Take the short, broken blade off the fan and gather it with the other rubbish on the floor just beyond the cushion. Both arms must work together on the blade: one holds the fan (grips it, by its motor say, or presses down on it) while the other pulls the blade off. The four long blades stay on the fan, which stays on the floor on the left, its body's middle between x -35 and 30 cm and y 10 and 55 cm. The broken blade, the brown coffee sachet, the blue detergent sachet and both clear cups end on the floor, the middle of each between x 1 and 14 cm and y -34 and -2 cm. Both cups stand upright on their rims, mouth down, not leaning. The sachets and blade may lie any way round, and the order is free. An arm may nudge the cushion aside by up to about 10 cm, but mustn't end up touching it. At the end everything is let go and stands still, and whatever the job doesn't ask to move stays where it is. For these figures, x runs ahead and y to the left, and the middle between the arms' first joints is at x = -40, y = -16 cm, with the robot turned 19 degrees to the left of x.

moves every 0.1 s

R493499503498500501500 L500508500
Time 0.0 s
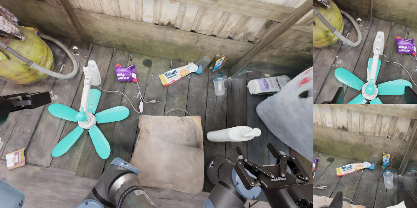C573 R575604253497552585599491509088 L422600281490587548599502517087

R485498507496501502500 L500516500499501500500
R467497516491502505500 L499529500498503500500
R451495524487504508500 L499540499497504500500
R430498534481506510493 L499548499496505500500
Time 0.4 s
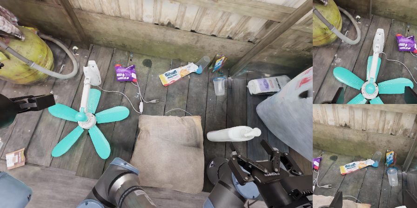C573 R569604256496557582599494508088 L422606281491588547599502515087

R414501543477508512493 L499553499495505499500
R402510550474510513490 L500556499495505499487
R396518554473512513490 L500557499495505499487
R395528557473514513490 L499558499495505499487
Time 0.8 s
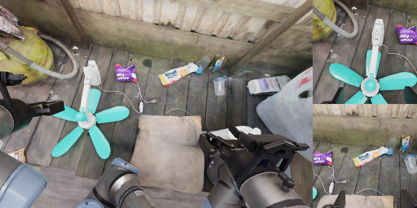C573 R547605267495572569600505501080 L422619280494590544599502511084

R395536558473516512493 L499559499495505500490
R397545558473517511492 L499559499495505500495
R400552557473518510493 L499559499495505500500
R404561555474519509492 L499559499495505499500
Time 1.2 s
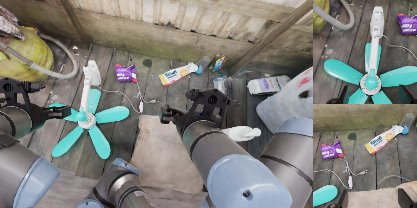C573 R522615280496586552598513485073 L421633280496591540600502507074

R407567554474519508494 L499558499495505499500
R412575552475520507495 L499558499495505499500
R416580550475521506500 L500558499495505499500
R421587547476522505495 L500559499495505499500
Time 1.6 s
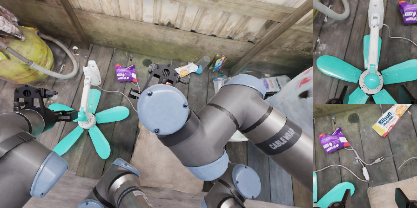C573 R500632292498595533593514467067 L421647280498593537600501503075

R424591544476522504500 L500559498496505499500
R429597541477522503493 L499558498496505500500
R433601538477523502493 L499557498496505500500
R432601535480521501495 L499549499496504500500
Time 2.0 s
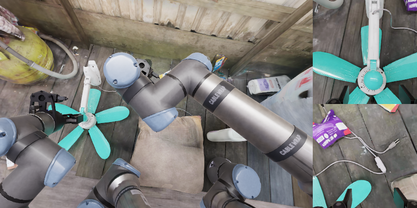C573 R482654302499599514585508448062 L421661280500594533600500499075

R430600532482519501500 L500542499496504500500
R426590529487513500500 L500529499497503500500
R423580525491509500500 L500518500
R428566520495505500500 L500510500
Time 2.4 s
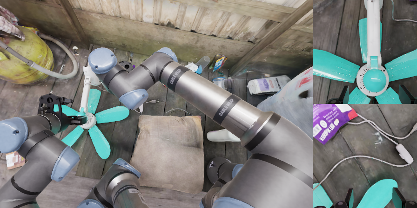C573 R465676309500600501578501437060 L421669279501595531600500496075

R434555517497503500500 L500505500
R447542513 L500502500
R458532510
R472521506
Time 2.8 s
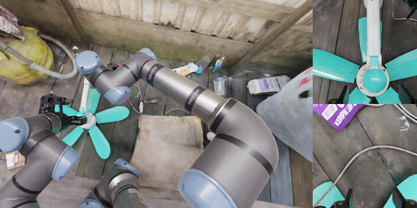C573 R452687313500600500577500436060 L421670279501595531600500496075

R483513504
R491507502
R495504501
R498502500
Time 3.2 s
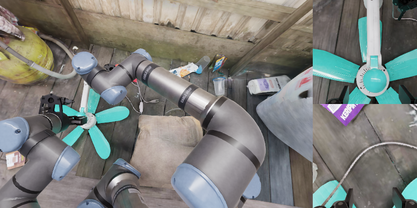C573 R448690313500600499577499436060 L421670279501595531600500496075

R499500500
hold
hold
R501498499
R502499499
R502499499
R502499499
R502499499
R502498500
R501498500
R501498500
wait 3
R501504500 L501509502500499500500
R501509501 L502518504
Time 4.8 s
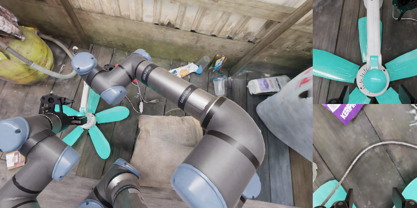C573 R448690313500600499577499436060 L421670279501595531600500496075

R501514501 L503529507500498499500
R501518501 L505539508500498499500
R501522501 L504540507
R501523501 L504540505
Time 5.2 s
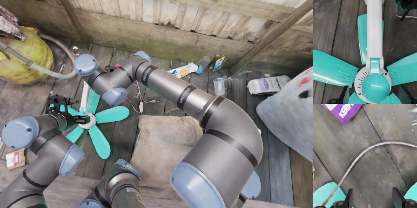C573 R448693313500600500577500436060 L422678281501595531600500497075

R502524501500499500500 L503536503
R502524501 L502532502
R502524501 L502523501500499500460
R502524500 L501515500500499500460
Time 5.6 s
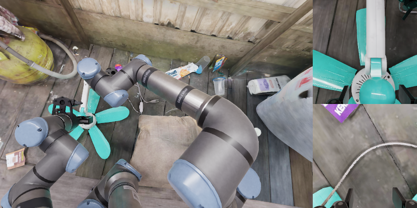C573 R449698313500600500577500436060 L422685282501595531600500498075

R502524500 L501508499500499500460
R502524500 L501503499
R509520492500505500500 L501500499500500500464
R515516485500510500500 L501498499500500500479
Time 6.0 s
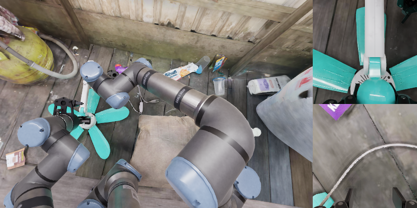C573 R450703313500600500577500436060 L422686282501595531600500498044

R525512472500518500500 L501498499500500500486
R531506462500524500500 L501498500500500500486
R533502452500528500500 L500498500500500500486
R533501445500531500500
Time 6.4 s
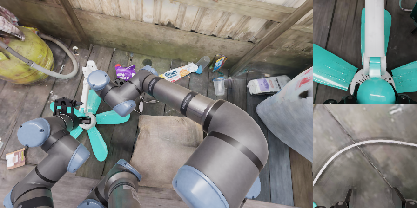C573 R456705305500600500564500423060 L422686282501595531600500498044

R529500439500532500500
R525500436501533500500
R518500433501533500500
R513500432501534500500
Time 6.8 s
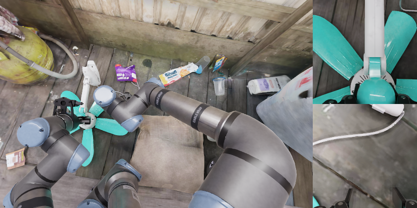C573 R463705290500600500541500409060 L422686282501595531600500498044

R508494440500530500500
R504488449500526500500
R502474470500516500500 L499499501500500499490
R501462489500508500500 L498497501499500497490
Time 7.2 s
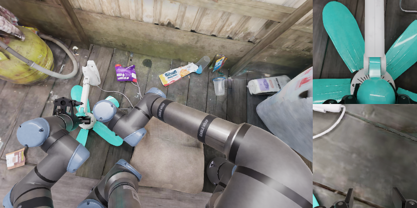C573 R464703277500600500520500402060 L422686282501595531600500498044

R494455514502492502528 L498495502498500496490
R486452535504479504528 L497494502497500495490
R474462551509468508528 L496494502497500495490
R464473561513461512528 L496494502497500495490
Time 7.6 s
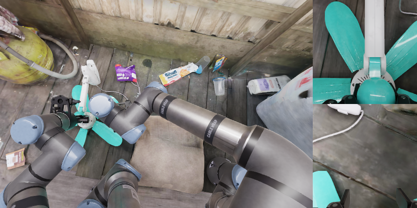C573 R461692283497600503533504406076 L421684283504596529600496498044

R461484559515461513518 L497496501497500496490
R460493556516464514500 L498497501498500497490
R467498545513471512500
R473500535511477510500
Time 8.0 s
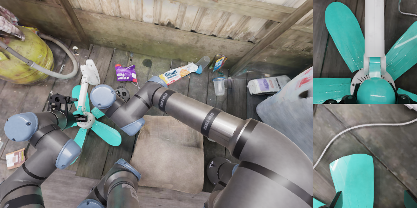C573 R452689296483598512558519421087 L421683283507596527600493498044

R482501524507485506500
R489501515505491504500
R494501508502495502500
R497501505
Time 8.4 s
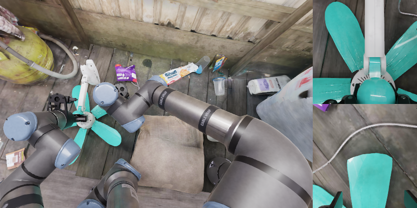C573 R449689300478596514564526428087 L421683283507596527600493498044

R498501503
R499501502
R499501501
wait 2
R497509502500501500500
R495516503500502500500
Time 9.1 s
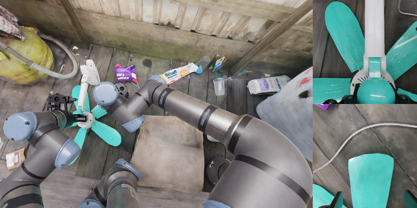C573 R449690301477596514565526428087 L421683283507596527600493498044

R493522504501503500500
R492526505501504500500
R492527505501503500500
R493526504
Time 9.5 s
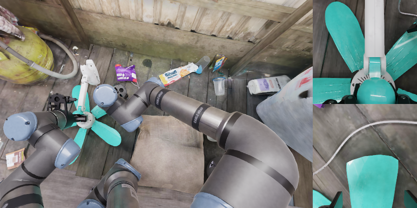C573 R447695302478596515563526427087 L421683283507596527600493498044

R494524504
R494523503
R496517503
R497511502
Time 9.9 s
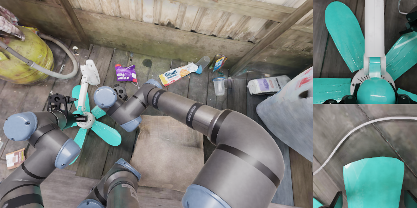C573 R446701303478596516562526426087 L421683283507596527600493498044

R498506501500500500462
R499503501500500500462
R499501500500500500462
hold
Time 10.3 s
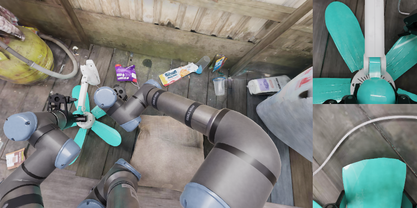C573 R445702303478596516562526426076 L421683283507596527600493498044

R504500504500500500472
R509501507500500500475
R514500512500500500475
R519500516500500500475
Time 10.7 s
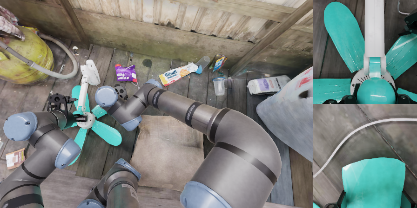C573 R447702304478596515562526426075 L421683283507596527600493498044

R520491517
R519482515
R516476513
R514473510
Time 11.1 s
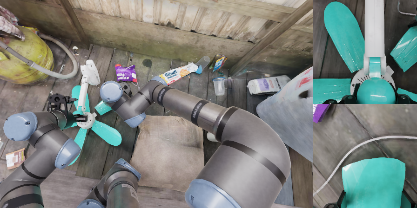C573 R451700307478596515562526426075 L421683283507596527600493498044

R509478507
R506485504
R503490503
R502494502
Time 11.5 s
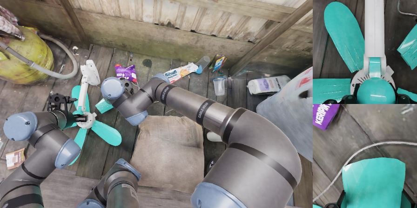C573 R453695309478596515562526426075 L421683283507596527600493498044

R501496501
R501497501
R501498501
R501498501
R501498501
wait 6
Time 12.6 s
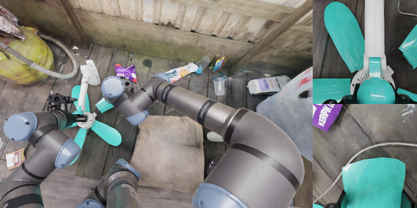C573 R453694309478596516562526426075 L421683283507596527600493498044

hold
R507500503 L501502499501500501490
R514498507 L502504499502500503490
R531495517 L503506498502500504490
R546492526 L504508497503500505490
R561489535 L504509497503500505490
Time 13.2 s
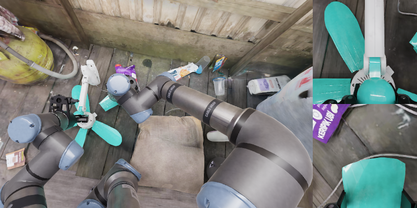C573 R459693313478596515562526426075 L421684283505596529600496498044

R572487540 L504509497503500505490
R580488541499504499490 L503507498502500504490
R585490539497507498490 L503505498501500503490
R592495530494518495490 L502503498501500502524
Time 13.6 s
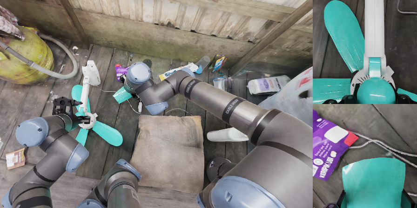C573 R478691323479597515560525424075 L422686282501595531600499498044

R597500522490528493490 L501501499500500501524
R597506511487537491490 L501493499500500501524
R597509504485543489490 L501484499500500500524
R591516499485544489490 L501467499500500500521
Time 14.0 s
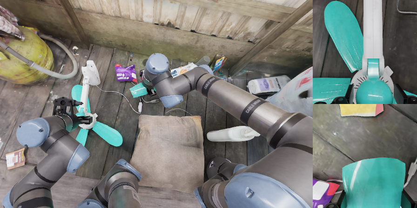C573 R501691327489599510539513409075 L422685282501595531600500498065

R585521496485544489490 L500451499500500500505
R564530496489534491490 L487447490498506501500
R545537497492524494490 L475448481497512502500
R527537498495515496490 L457463468495522504500
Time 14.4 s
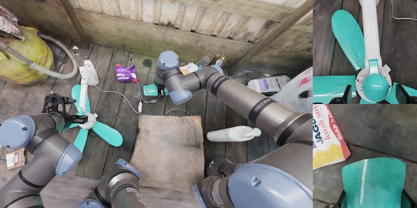C573 R517697326499600502511502401075 L419673280501595530600501494067

R515536498497508498490 L443478458494529505500
R508532500499504499490 L433490451493535506514
R504528500 L427498446492538506514
R502520500 L423503444491539506514
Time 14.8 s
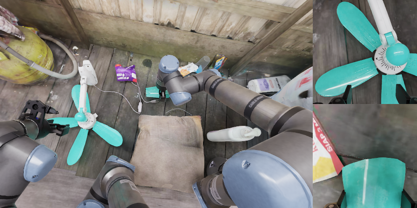C573 R520705326500600500506500400075 L404669270504597524595504468071

R501514500 L422505443491540506514
R500508500500500500514 L421506442491540506506
R500505500499500500509 L421506442491540506500
R500494500499500500509 L421507442491540506500
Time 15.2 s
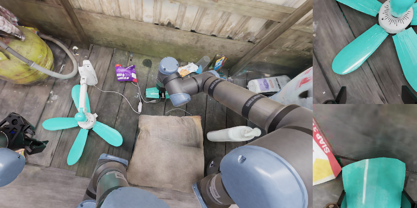C573 R520707326500600500506500400075 L385670256505599515578506438081

R500484500499500500509 L421508442491540506500
R500462500500500500508 L421511443491539506500
R500441501 L420515445491538506500
R499420495503496498500 L424522451492533506500
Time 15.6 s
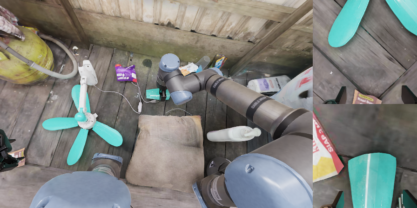C573 R520700326500600500506500400084 L367673243503600507554504416081

R499404489504492497500 L429529457493529505500
R499395473509481493500 L437539467495522503500
R498390459513472491500 L444548475496516502500
R501390445517464488500 L453553484498510501500
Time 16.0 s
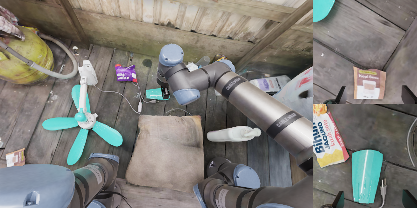C573 R520676321504600506519505402084 L351681235501600502536501407081

R504390436519459486500 L460556490499505501500
R511393429521457484500 L469549494
R516395425521457483500 L476541496
R524398423522457482500 L485528497
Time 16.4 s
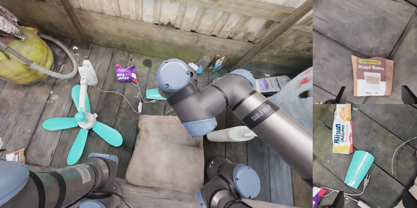C573 R522650304510596526553517417084 L342693233500600501533501406081

R530401422522457482500 L491517498
R538404421522458481500 L495510499
R545407421523459480500 L498505499
R554412422523460479500 L499503499
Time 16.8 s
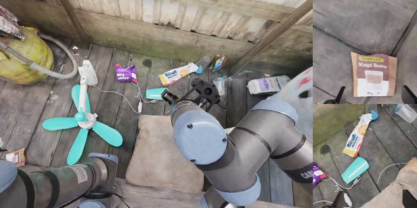C573 R530626286512587547581519444084 L341696233500600501533501406081

R561415423524461479500
R570421425524462478500
R577425428525463478500
R582434435525466478500
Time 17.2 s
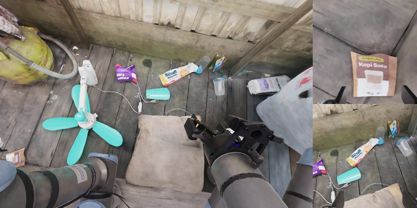C573 R546606267507574567596512476084 L341696232500600501533501406081

R584441441525469479500
R579452451522474481500
R573461460520478484500
R559471471515483487500
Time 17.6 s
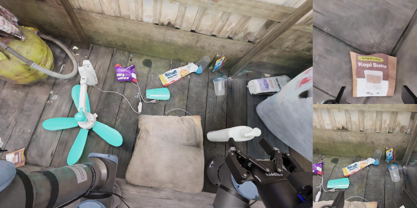C573 R565594255501559581600498501084 L341696232500600501533501406081

R546479479512487490500
R530487487508492493500
R518492492505495496500
R510496496503498498500
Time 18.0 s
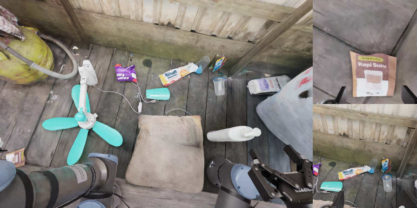C573 R574590251497552585599491509084 L341696232500600501533501406081

R505498498
R502499499
hold
hold
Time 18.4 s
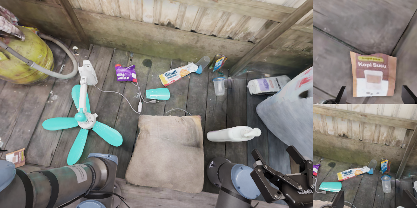C573 R575589251497552586599491509084 L341696232500600501533501406081

hold
hold
hold
hold
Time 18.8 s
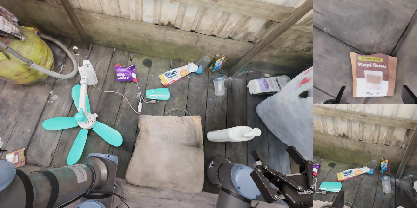C573 R575589251497551586599491509084 L341696232500600501533501406081

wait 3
L501507500499501500500
L503515500499502500500
L503521499499503500500
L503525499499503500500
L502525499
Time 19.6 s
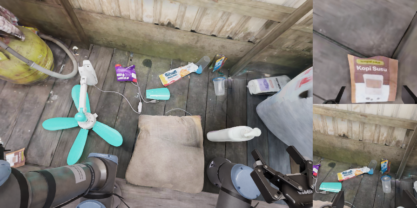C573 R575589251497551586599491509084 L341700232500600500532500405081

L501524499
L501518500
L501512500
L500507500
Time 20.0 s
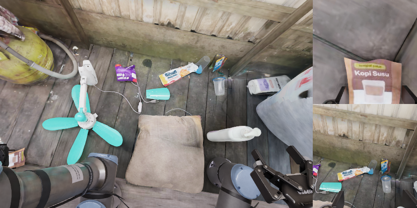C573 R575589251497552586599491509084 L342705232500600500531500405081

L500504500
L500503500
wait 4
L500503500
L500505500
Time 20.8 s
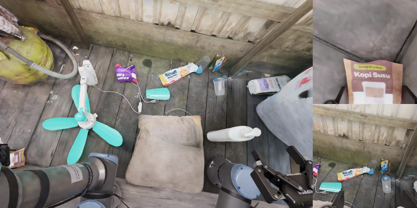C573 R575589251497551586599491509084 L342706232500600500530500405081

L500504500
L500503500
hold
hold
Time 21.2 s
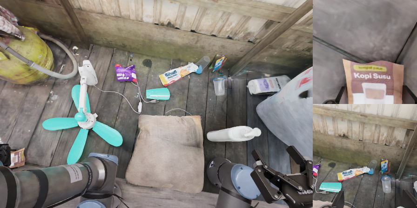C573 R575589251497551586599491509084 L342707232500600500530500405081

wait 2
L500500500500500500494
L500500500500500500494
L500500500500500500494
hold
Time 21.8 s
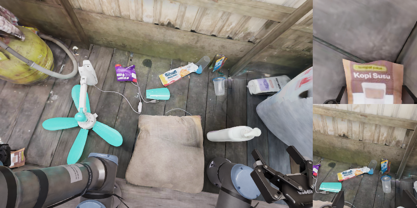C573 R575589251497551586599491509084 L342707232500600500530500405079

L501498500500500499495
L505492499
L504493499
L502493499
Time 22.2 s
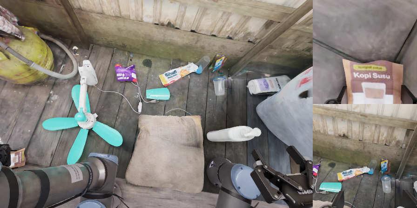C573 R575589251497551586599491509084 L343706232501600500530499405078

L500500500
L500500500
hold
hold
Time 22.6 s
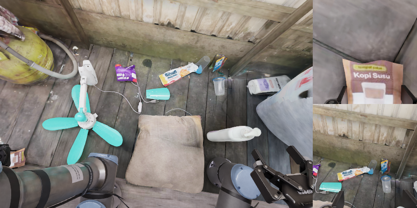C573 R575589251497551586599491509084 L343706232501600500530499405078

hold
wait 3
L501491500500500500477
L502482500
L506468501
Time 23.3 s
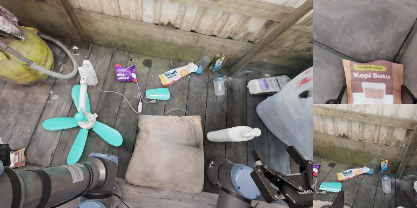C573 R575589251497551586599491509084 L343704232501600500530499405078

L509456502
L520446508
L531439514
L547430522
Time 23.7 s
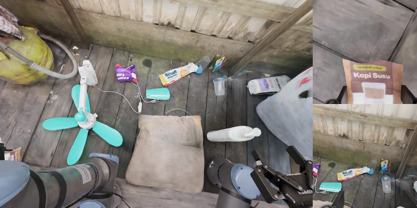C573 R575589251497551586599491509084 L346695233501600500530499405078

L559423529
L573423535
L583426539
L592436543
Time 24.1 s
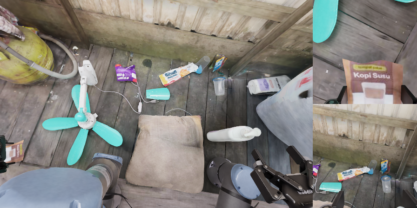C573 R575589251497551586599491509084 L361677240501600500530499405078

L599446546
L605459548
L609469549
L611479549
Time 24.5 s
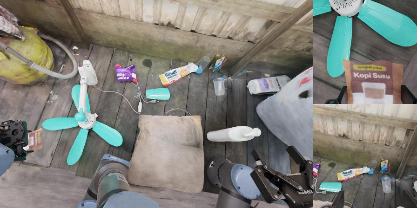C573 R575589251497551586599491509084 L387664254501600500530499405078

L612487549
L613492549
L614496549
L614498550
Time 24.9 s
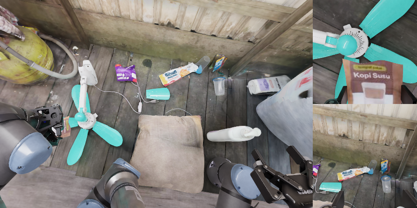C573 R575589251497551586599491509084 L411661265501600500530499405078

L614499550
L614500550
L613500550500498500490
L613503551500495500490
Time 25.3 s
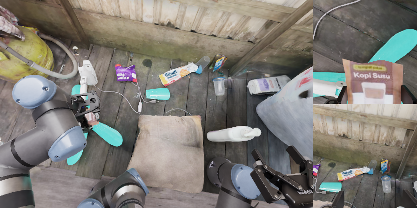C573 R575589251497551586599491509084 L441662279501600499531499405078

L614506551500491500490
L613511551500485500490
L613515551500480500490
L612520551500473500490
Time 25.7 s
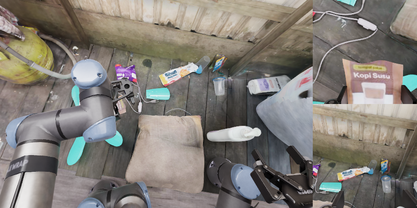C573 R575589251497551586599491509084 L467664292501600499541499409078

L612524551500468501490
L611530551500461501490
L610534551501456501490
L608539550501450501490
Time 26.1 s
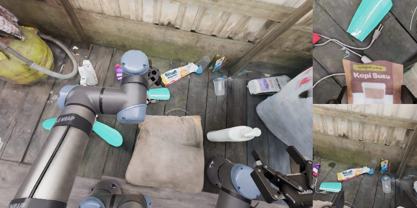C573 R575589251497551586599491509084 L493671304501600499567499426078

L607542550501446501490
L606545550500444500490
L605546550500442500490
L603546549500443500490
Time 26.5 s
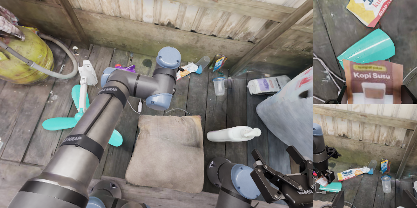C573 R575589251497551586599491509084 L518681317500600500593500463078

L600546547500444500490
L588548540500452500490
L577550533500460500490
L557550522500472500490
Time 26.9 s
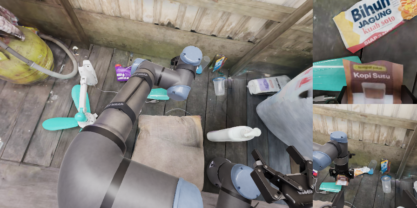C573 R575589251497551586599491509084 L540692327500600499600500504078

L541550513500483500490
L527543507501491500490
L517536503501495500490
L510529501
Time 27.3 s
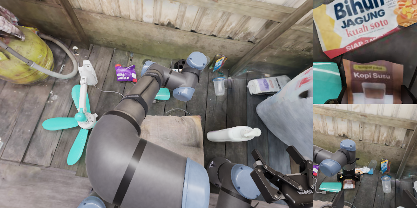C573 R575589251497552586599491509084 L547702329500600500599500515078

L506524501
L503517500
L501512499
L500507499
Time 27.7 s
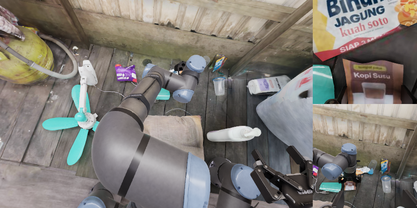C573 R575589251497552586599491509084 L548708330501600500599499516078

L500504499
hold
hold
hold
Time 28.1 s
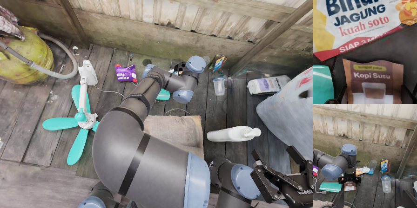C573 R575589251497552586599491509084 L548708329500600500599500516078

hold
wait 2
L500499501500500500514
L500499501500500500510
L500491501500500500510
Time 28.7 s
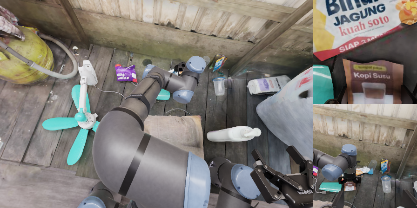C573 R575589251497552586599491509084 L548708329500600500599500516077

L500483501500500500510
L502465501500501500510
L503448501
L517438499506502496500
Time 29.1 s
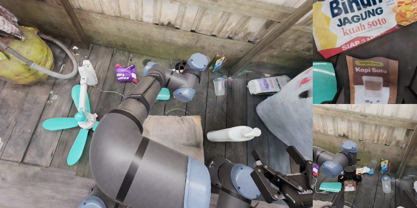C573 R575589251497552586599491509084 L549702329500600500599500516087

L529433497510503492500
L551435493518505486490
L569439490524507481490
L583448488527508478490
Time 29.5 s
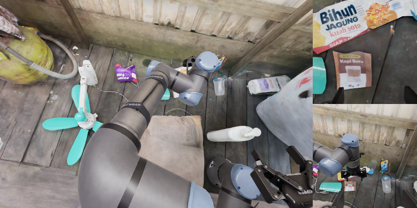C573 R575589251497552586599491509084 L559688328510599512599489511084

L591455488528508477490
L590471491525507480500
L587484494521506483500
L581501499515504488500
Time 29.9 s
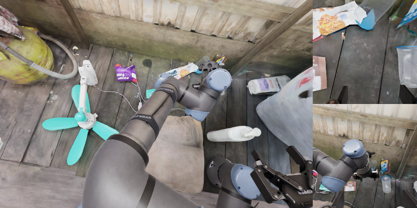C573 R575589251497552586599491509084 L580680327527591532596471501077

L575517502510503492500
L568525506506502495500
L562531508503501498500
L550528507
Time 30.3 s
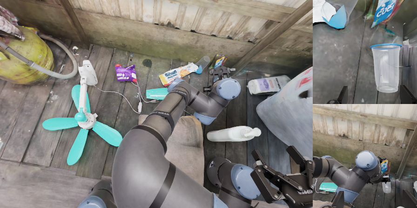C573 R575589251497552586599491509084 L597686328532587537594467497077

L540524507
L527516505
L517510503
L509505502
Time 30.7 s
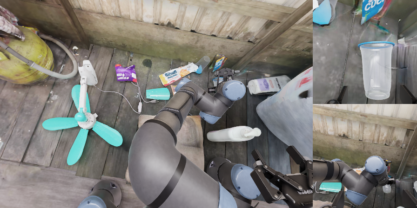C573 R575589251497552586599491509084 L605690329532587537594467497077

L505502501
L502500501
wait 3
L503502501504499499500
L506505502507497499500
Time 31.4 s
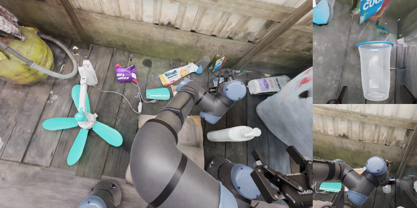C573 R575589251497552586599491509084 L606691329532587538594467497077

L510511504511496499500
L512518505513495499500
L513522508511495499500
L512524510508496500500
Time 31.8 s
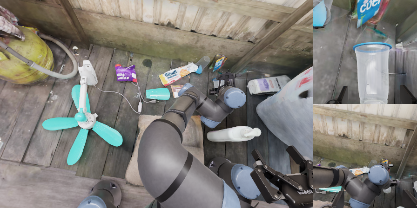C573 R575589251497552586599491509084 L608694331531583547594466498077

L511524511505498500500
L510521512
L507516509
L505511506
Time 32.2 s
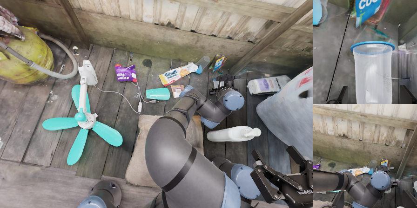C573 R575589251497552586599491509084 L610699333530581550594466498077

L502506504500500500460
L501503502500500500460
L501501501500500500460
hold
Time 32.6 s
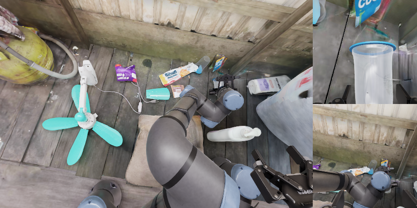C573 R575589251497552586599491509084 L611700334530581550594466498061

L500500500500500500467
L500500500500500500480
L500500500500500500480
L500500500500500500480
L499491499
L497483499
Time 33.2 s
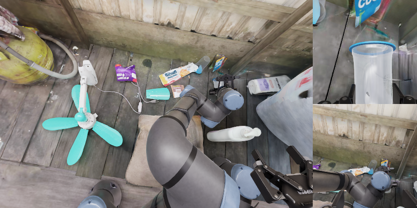C573 R575589251497551586599491509084 L611700334530581550594467498055

L494469496497499499490
L490456494493499498490
L484453487483497495490
L479452481473495493490
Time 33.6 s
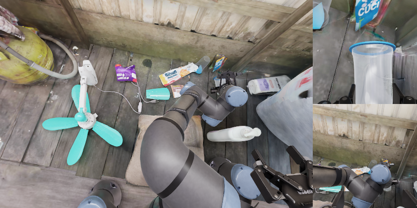C573 R575589251497551586599491509084 L609692332531584545594465501055

L474454475463493491490
L471456470455492489490
L470459468451491488490
L469463467448490487490
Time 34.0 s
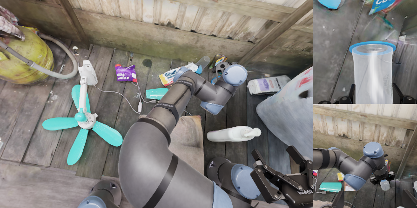C573 R575589251497551586599491509084 L603683326536592516590461519055

L469470467447489487490
L469476468446489486490
L469483469446489486490
L470489470446489486490
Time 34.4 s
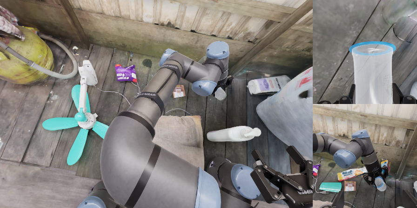C573 R575589251497551586599491509084 L595678317546586479583466544055

L470496471446489486490
L471502472446489487490
L473506475450490487490
L475508477453491488490
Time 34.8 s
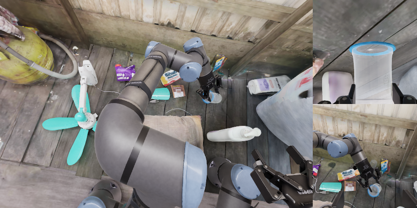C573 R575589251497551586599491509084 L588678310558564449576481562055

L479511482460492490490
L482514485466493491490
L487521490476495494490
L491528494484496496490
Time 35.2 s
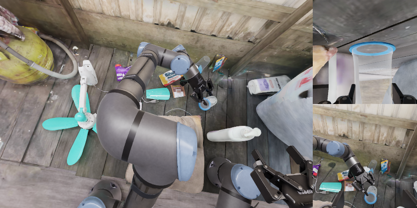C573 R575589251497551586599491509084 L584682306565542437571495570055

L495527497491498498490
L497525499495499499490
L498522499497499499490
L499520499
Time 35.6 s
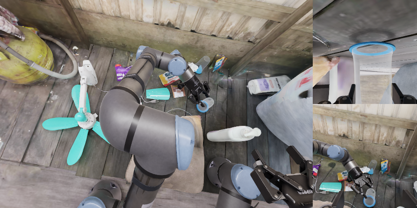C573 R575589251497551586599491509084 L583688305566538436570498571055

L499515499
L499510500
L499506500
L500503500
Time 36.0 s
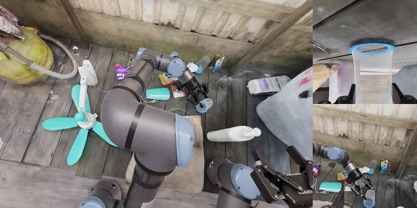C573 R575589251497551586599491509084 L583690305567537436570498572055

hold
hold
hold
L500501500500500500522
L500501500500500500522
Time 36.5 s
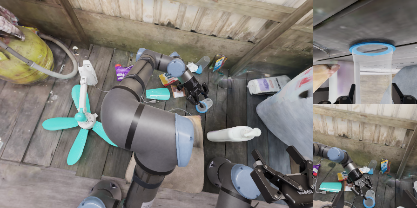C573 R575589251497551586599491509084 L583691305567537436570498572055

L499500500500500500522
L499500500500500500522
L495494504500500500520
L491487508500500500505
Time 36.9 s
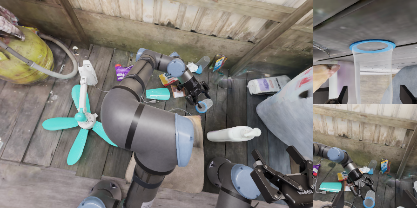C573 R575589251497551586599491509084 L583691305567537436570499572077

L485477516500498501500
L481467523501496501500
L480462530502488503500
L481460534502480505500
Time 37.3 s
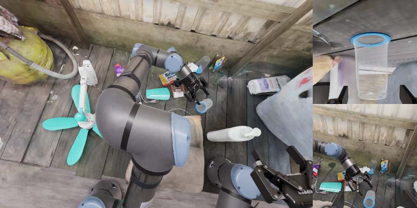C573 R575589251497551586599491509084 L579685310569538438567499574077

L485461538502469508500
L488463541502460510500
L491464543503454512500
L492464543503450513500
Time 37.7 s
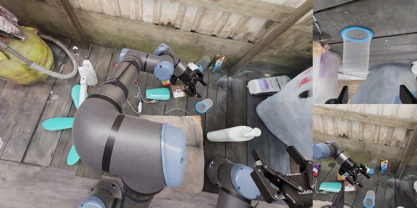C573 R575589251497551586599491509084 L576678318579544457547502588077

L494466544503447513500
L496468545504445513500
L498473546504444513500
L500476547504443513500
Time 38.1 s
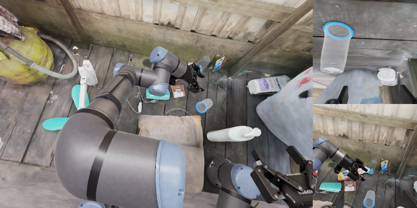C573 R575589251497551586599491509084 L575673328583556491508503600077

L503480546504444512500
L505484545504446511500
L506488543505449510500
L507492540505453509500
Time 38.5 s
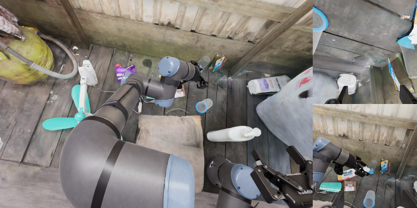C573 R575589251497551586599491509084 L576670339571565527466499594077

L509498537504456508500
L510503536504458509500
L512508536503460509500
L513510535503461509500
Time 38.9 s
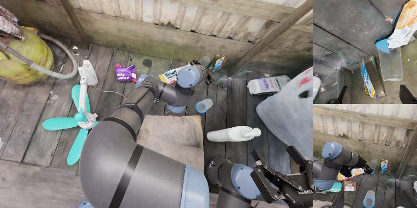C573 R575589251497551586599491509084 L578671348552569551436492576077

L514512535503461509500
L514513534503461510500
L514514532503463509500
L513513530503464509500
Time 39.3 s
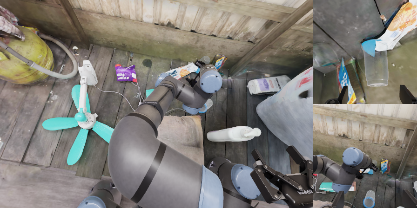C573 R575589251497551586599491509084 L581675356527571565416485552077

L511511524503471508500
L509508520502476506500
L506505513502484504500
L504502508501490503500
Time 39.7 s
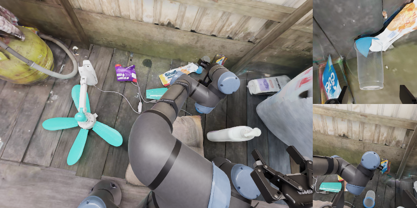C573 R575589251497551586599491509084 L583677361510571570408479534077

L502501504501495502500
L501500502
hold
hold
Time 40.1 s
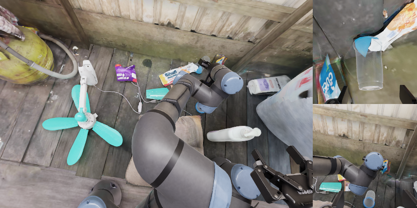C573 R575589251497551586599491509084 L584677362506570571407478530077

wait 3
L501502503498503499500
L501504506496506499500
L502509511493510499500
L501513516491514499500
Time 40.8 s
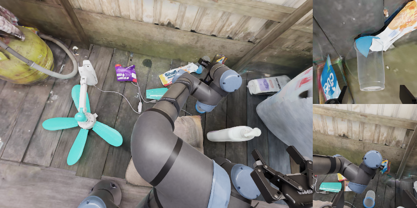C573 R575589251497551586599491509084 L584678363509572569408479534077

L502516518492513499500
L502519520493511500500
L503520520495508500500
L504521519497505500500
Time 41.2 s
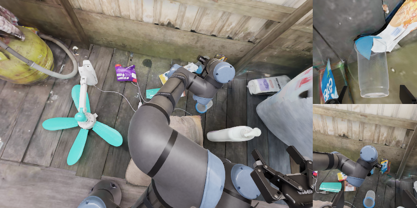C573 R575589251497551586599491509084 L585683368516576563412482544077

L504520518
L504520516
L502515512
L501510508
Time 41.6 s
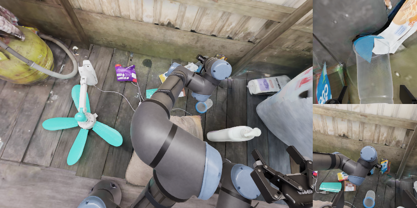C573 R575589251497551586599491509084 L586687371517577562413482546077

L500505505500500500463
L500502503500500500463
L500500501500500500463
L500500500
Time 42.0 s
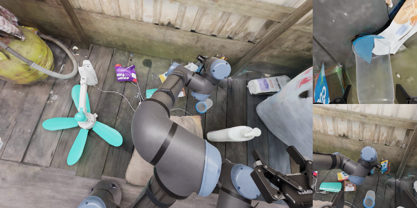C573 R575589251497551586599491509084 L586688372517577562413482546067

L499500500500500500473
L499500500500500500488
L499500500500500500488
L499499500500500500488
L499493497
L499486494
L498480490500503499490
L498474485499506499490
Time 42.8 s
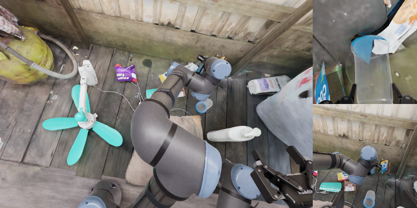C573 R575589251497551586599491509084 L586686371517577562413482546052

L498475481499513497490
L496478478498519496490
L496483475498527495490
L495486472497533494490
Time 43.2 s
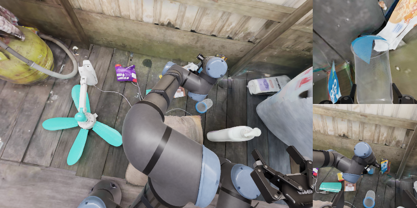C573 R575589251497551586599491509084 L585682367528577557420486559052

L495489470497537493490
L494491468497540493490
L494491465497541492490
L493492463497541492490
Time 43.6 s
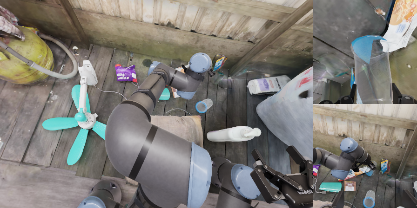C573 R575589251497551586599491509084 L584681360548577542442492581052

L491492457497541492490
L489493451497541492490
L485494440497535493490
L481496431498530493490
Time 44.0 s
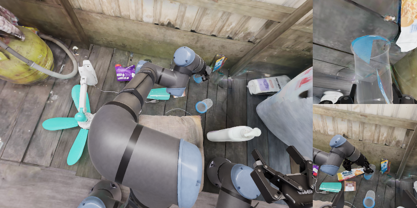C573 R575589251497551586599491509084 L582680348563575521472497596052

L479499429498520495490
L479502429499512497490
L483511442500507498490
L487518455500503499490
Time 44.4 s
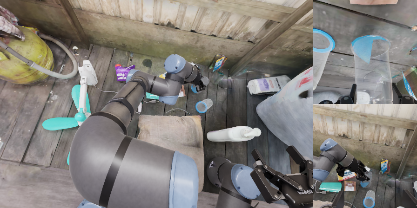C573 R575589251497551586599491509084 L578681334568573512484499599052

L491520471
L495520482
L497518490
L498517494
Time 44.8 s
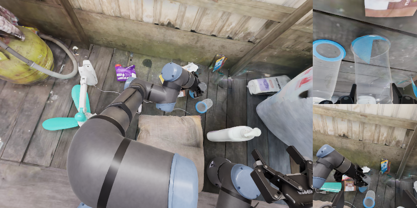C573 R575589251497551586599491509084 L576686327568572511486498599052

L499513496
L499509497
L499505498
L500502498
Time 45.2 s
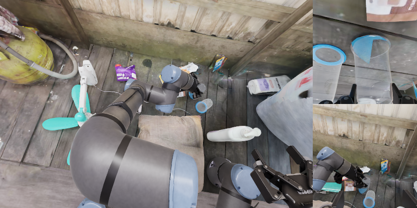C573 R575589251497551586599491509084 L576688327568572511486498599052

L499502498
L499502498
L499502498
L499501498
L499501498500500500522
L499501498500500500522
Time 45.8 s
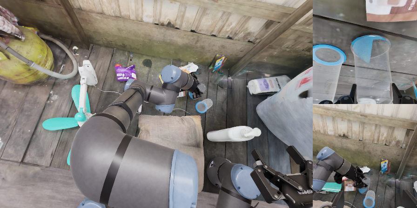C573 R575589251497551586599491509084 L576688327568572511486498599052

L499501498500500500522
L499501498500500500522
L496493498499500500518
L492485497
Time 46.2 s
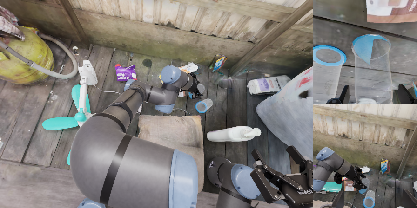C573 R575589251497551586599491509084 L575688327568572511486498599074

L487471498
L483459500
L492459518499495497460
L503464535497490495460
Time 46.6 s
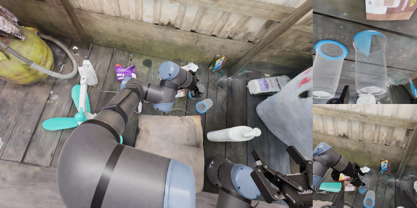C573 R575589251497551586599491509084 L572681327569572511485499599073

L519474554495485493460
L531483568494481491490
L539494572493479489468
L544500571492478488483
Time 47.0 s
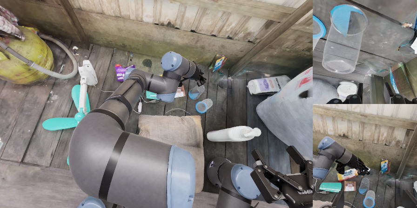C573 R575589251497552586599491509084 L578677342571568518471505595034

L545504566492478488500
L544507561492478489500
L538506549494481491500
L531506539495485492500
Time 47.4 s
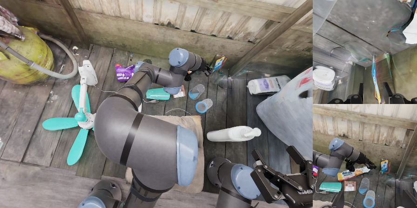C573 R575589251497552586599491509084 L587678356573563526456514589032

L521503526497490495500
L513502516498494496500
L508500508499497498500
L504500504
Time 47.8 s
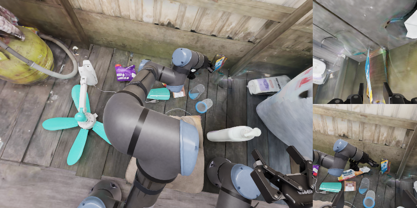C573 R575589251497552586599491509084 L591679362573561531450518585032

L503499501
L502499500
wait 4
L506502501
L512506502
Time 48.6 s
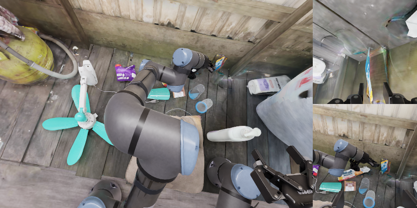C573 R575589251497552586599491509084 L593679363574560531450518584032

L518510503
L522514504
L522514505
L521514506
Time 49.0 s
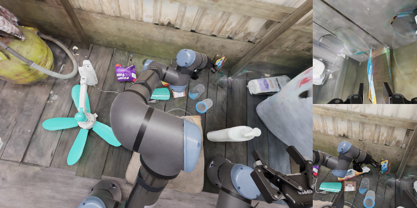C573 R575589251497552586599491509084 L597681364574560531450518584032

L519514506
L518514507
L516514506
L515513506
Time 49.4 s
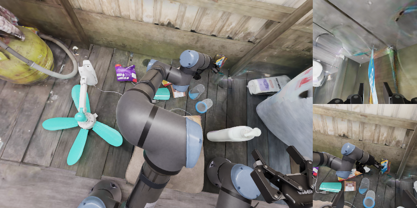C573 R575589251497552586599491509084 L602685365574560531450518584032

L511510505
L507507503
L504504502500500500468
L502502501500500500468
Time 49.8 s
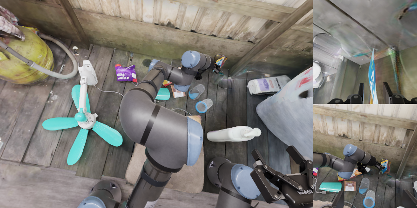C573 R575589251497552586599491509084 L604687366574560531450518585032

L500500497500500500468
L499498493
L497496490500500500478
L496493487500500500492
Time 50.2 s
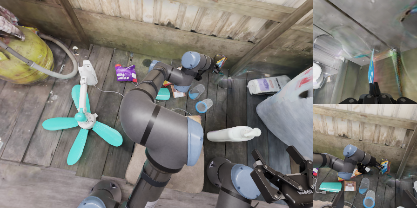C573 R575589251497552586599491509084 L604687365574560531450518584003

L494488486
L491484486
L485477486
L480471487
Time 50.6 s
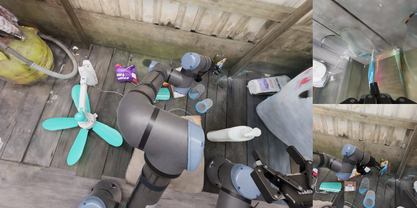C573 R575589251497552586599491509084 L602684362573560531450518584001

L479471489
L480473491
L485481494
L490487496
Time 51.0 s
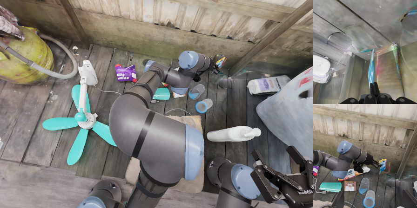C573 R575589251497552586599491509084 L598678359574560531450518584001

L494492498
L496495499
L498497499
hold
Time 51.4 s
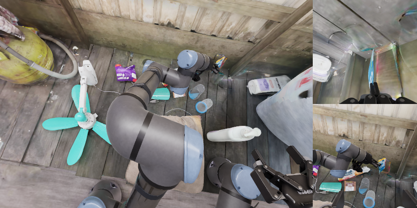C573 R575589251497552586599491509084 L596676359574560531450518584001

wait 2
L501502501
L501502501
L501502501
L501502501
L501502501
L501502501
L501502500
hold
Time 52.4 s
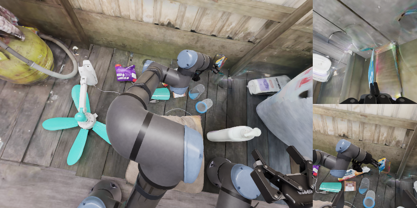C573 R575589251497552586599491509084 L596676359574560531450518585001

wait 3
L493499498503503500498
L486497496506506499498
L468494490513514497498
L452489486519520495498
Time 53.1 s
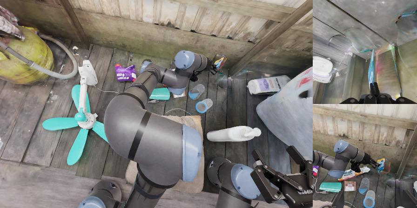C573 R575589251497552586599491509084 L594676358576558530454515588001

L436484481526528492498
L424482477531533491498
L420482474535536489498
L419483472537538489498
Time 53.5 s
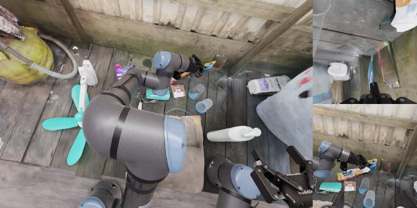C573 R575589251497552586599491509084 L577673353586547521479495598001

L424486469538539488498
L434490471535536489498
L447491475529530490498
L454494476528529490498
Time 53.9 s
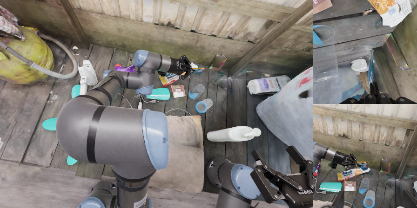C573 R575589251497552586599491509084 L562672346593537506506470595001

L463495478524525491498
L465498478525525491498
L471497479522522492498
L471499477524525492498
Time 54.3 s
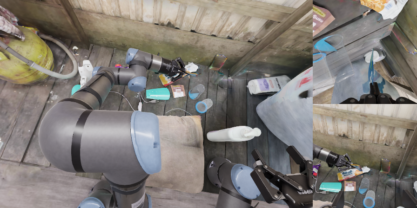C573 R575589251497552586599491509084 L555672342595532494521453586001

L476498480521521493498
L473500475525526492498
L472503470529531491498
L470506466533535490498
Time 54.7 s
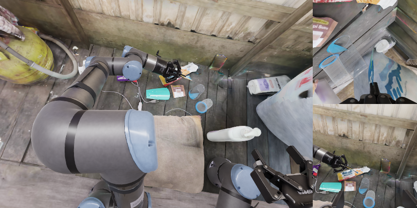C573 R575589251497551586599491509084 L549673336594529481534436569001

L469510462535539489498
L468511459538541488498
L469513459538542487498
L471515460537541487498
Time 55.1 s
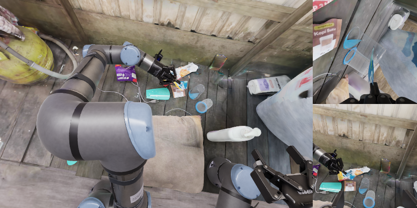C573 R575589251497551586599491509084 L543675329588531463544420539001

L477518466533537489498
L484520471529533490498
L493525476526529492498
L500530480523526493498
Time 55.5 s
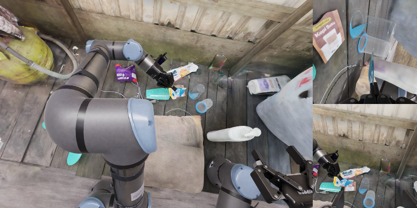C573 R575589251497551586599491509084 L538681320576536446543410499001

L509536484521522494498
L516542488518520494498
L518539491515516495498
L517535494512513496498
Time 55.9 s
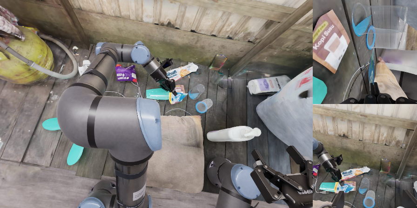C573 R575589251497551586599491509084 L541690317568542440536410478001

L515529495509509497499
L512525497506507498498
L510521498504504499499
L508519498502503500498
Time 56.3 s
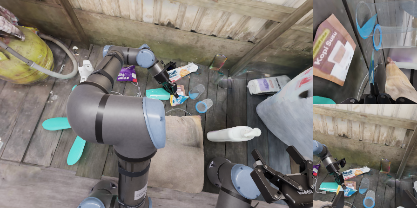C573 R575589251497551586599491509084 L544696316565545438533411470001

L506514499
L504509499
L502505500
L501503500
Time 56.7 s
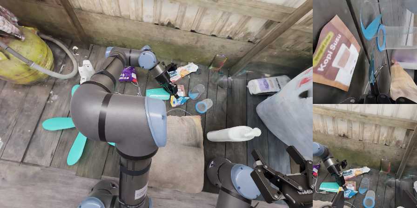C573 R575589251497551586599491509084 L545699316564545438533411469001

hold
hold
hold
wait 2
L500500500500500499519
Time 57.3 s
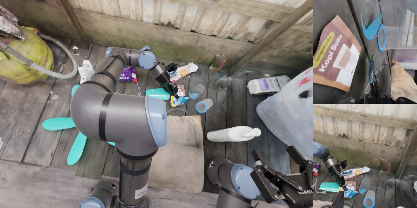C573 R575589251497551586599491509084 L545699316564545438533411469001

L500499500500500499519
L494500503500500499519
L487500506500499500519
L479498510500499500511
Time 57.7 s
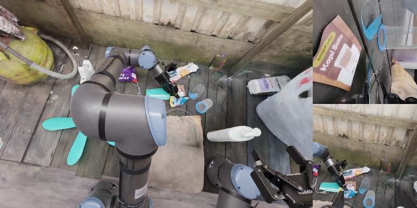C573 R575589251497551586599491509084 L545699316564545438532411469020

L472497512
L472481510500495500500
L473467507500492500500
L474445504500486500500
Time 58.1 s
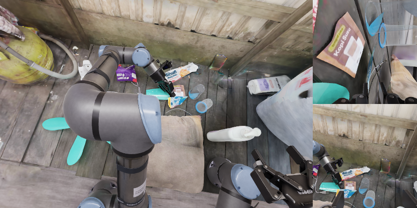C573 R575589251497551586599491509084 L538696318566545440534411470020

L476428501500482500500
L478424499500481500500
L480425498500482500500
L484438497500485500500
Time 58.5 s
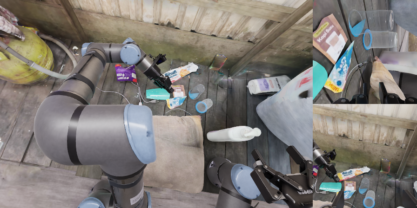C573 R575589251497551586599491509084 L533681319573545449537411475020

L488450497500488500500
L492466498500492500500
L495479499500495500500
L497488499
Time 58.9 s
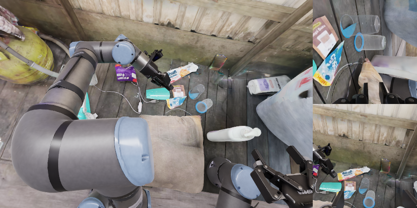C573 R575589251497551586599491509084 L530670318577545456540411478020

L498493499
L499496499
L499497499
L500498500
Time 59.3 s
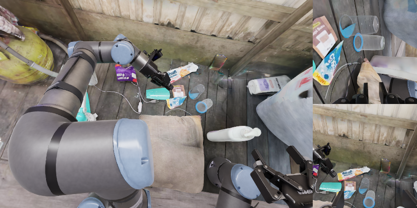C573 R575589251497551586599491509084 L530669318578545456540411479020

hold
hold
hold
hold
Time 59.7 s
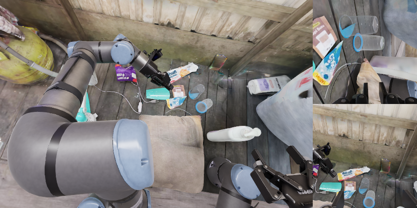C573 R575589251497551586599491509084 L530669318578545457540411479020

hold
hold
hold
hold
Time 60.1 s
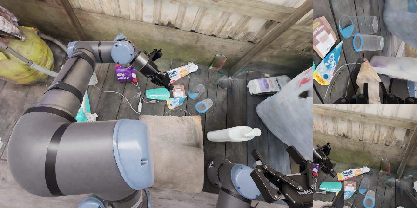C573 R575589251497551586599491509084 L530669318578545457540411479020

hold
hold
hold
hold
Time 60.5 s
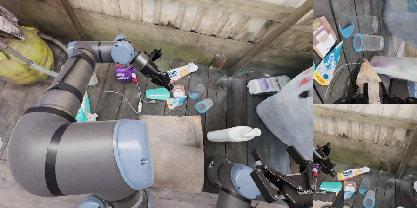C573 R575589251497551586599491509084 L530669318578545457540411479020

done
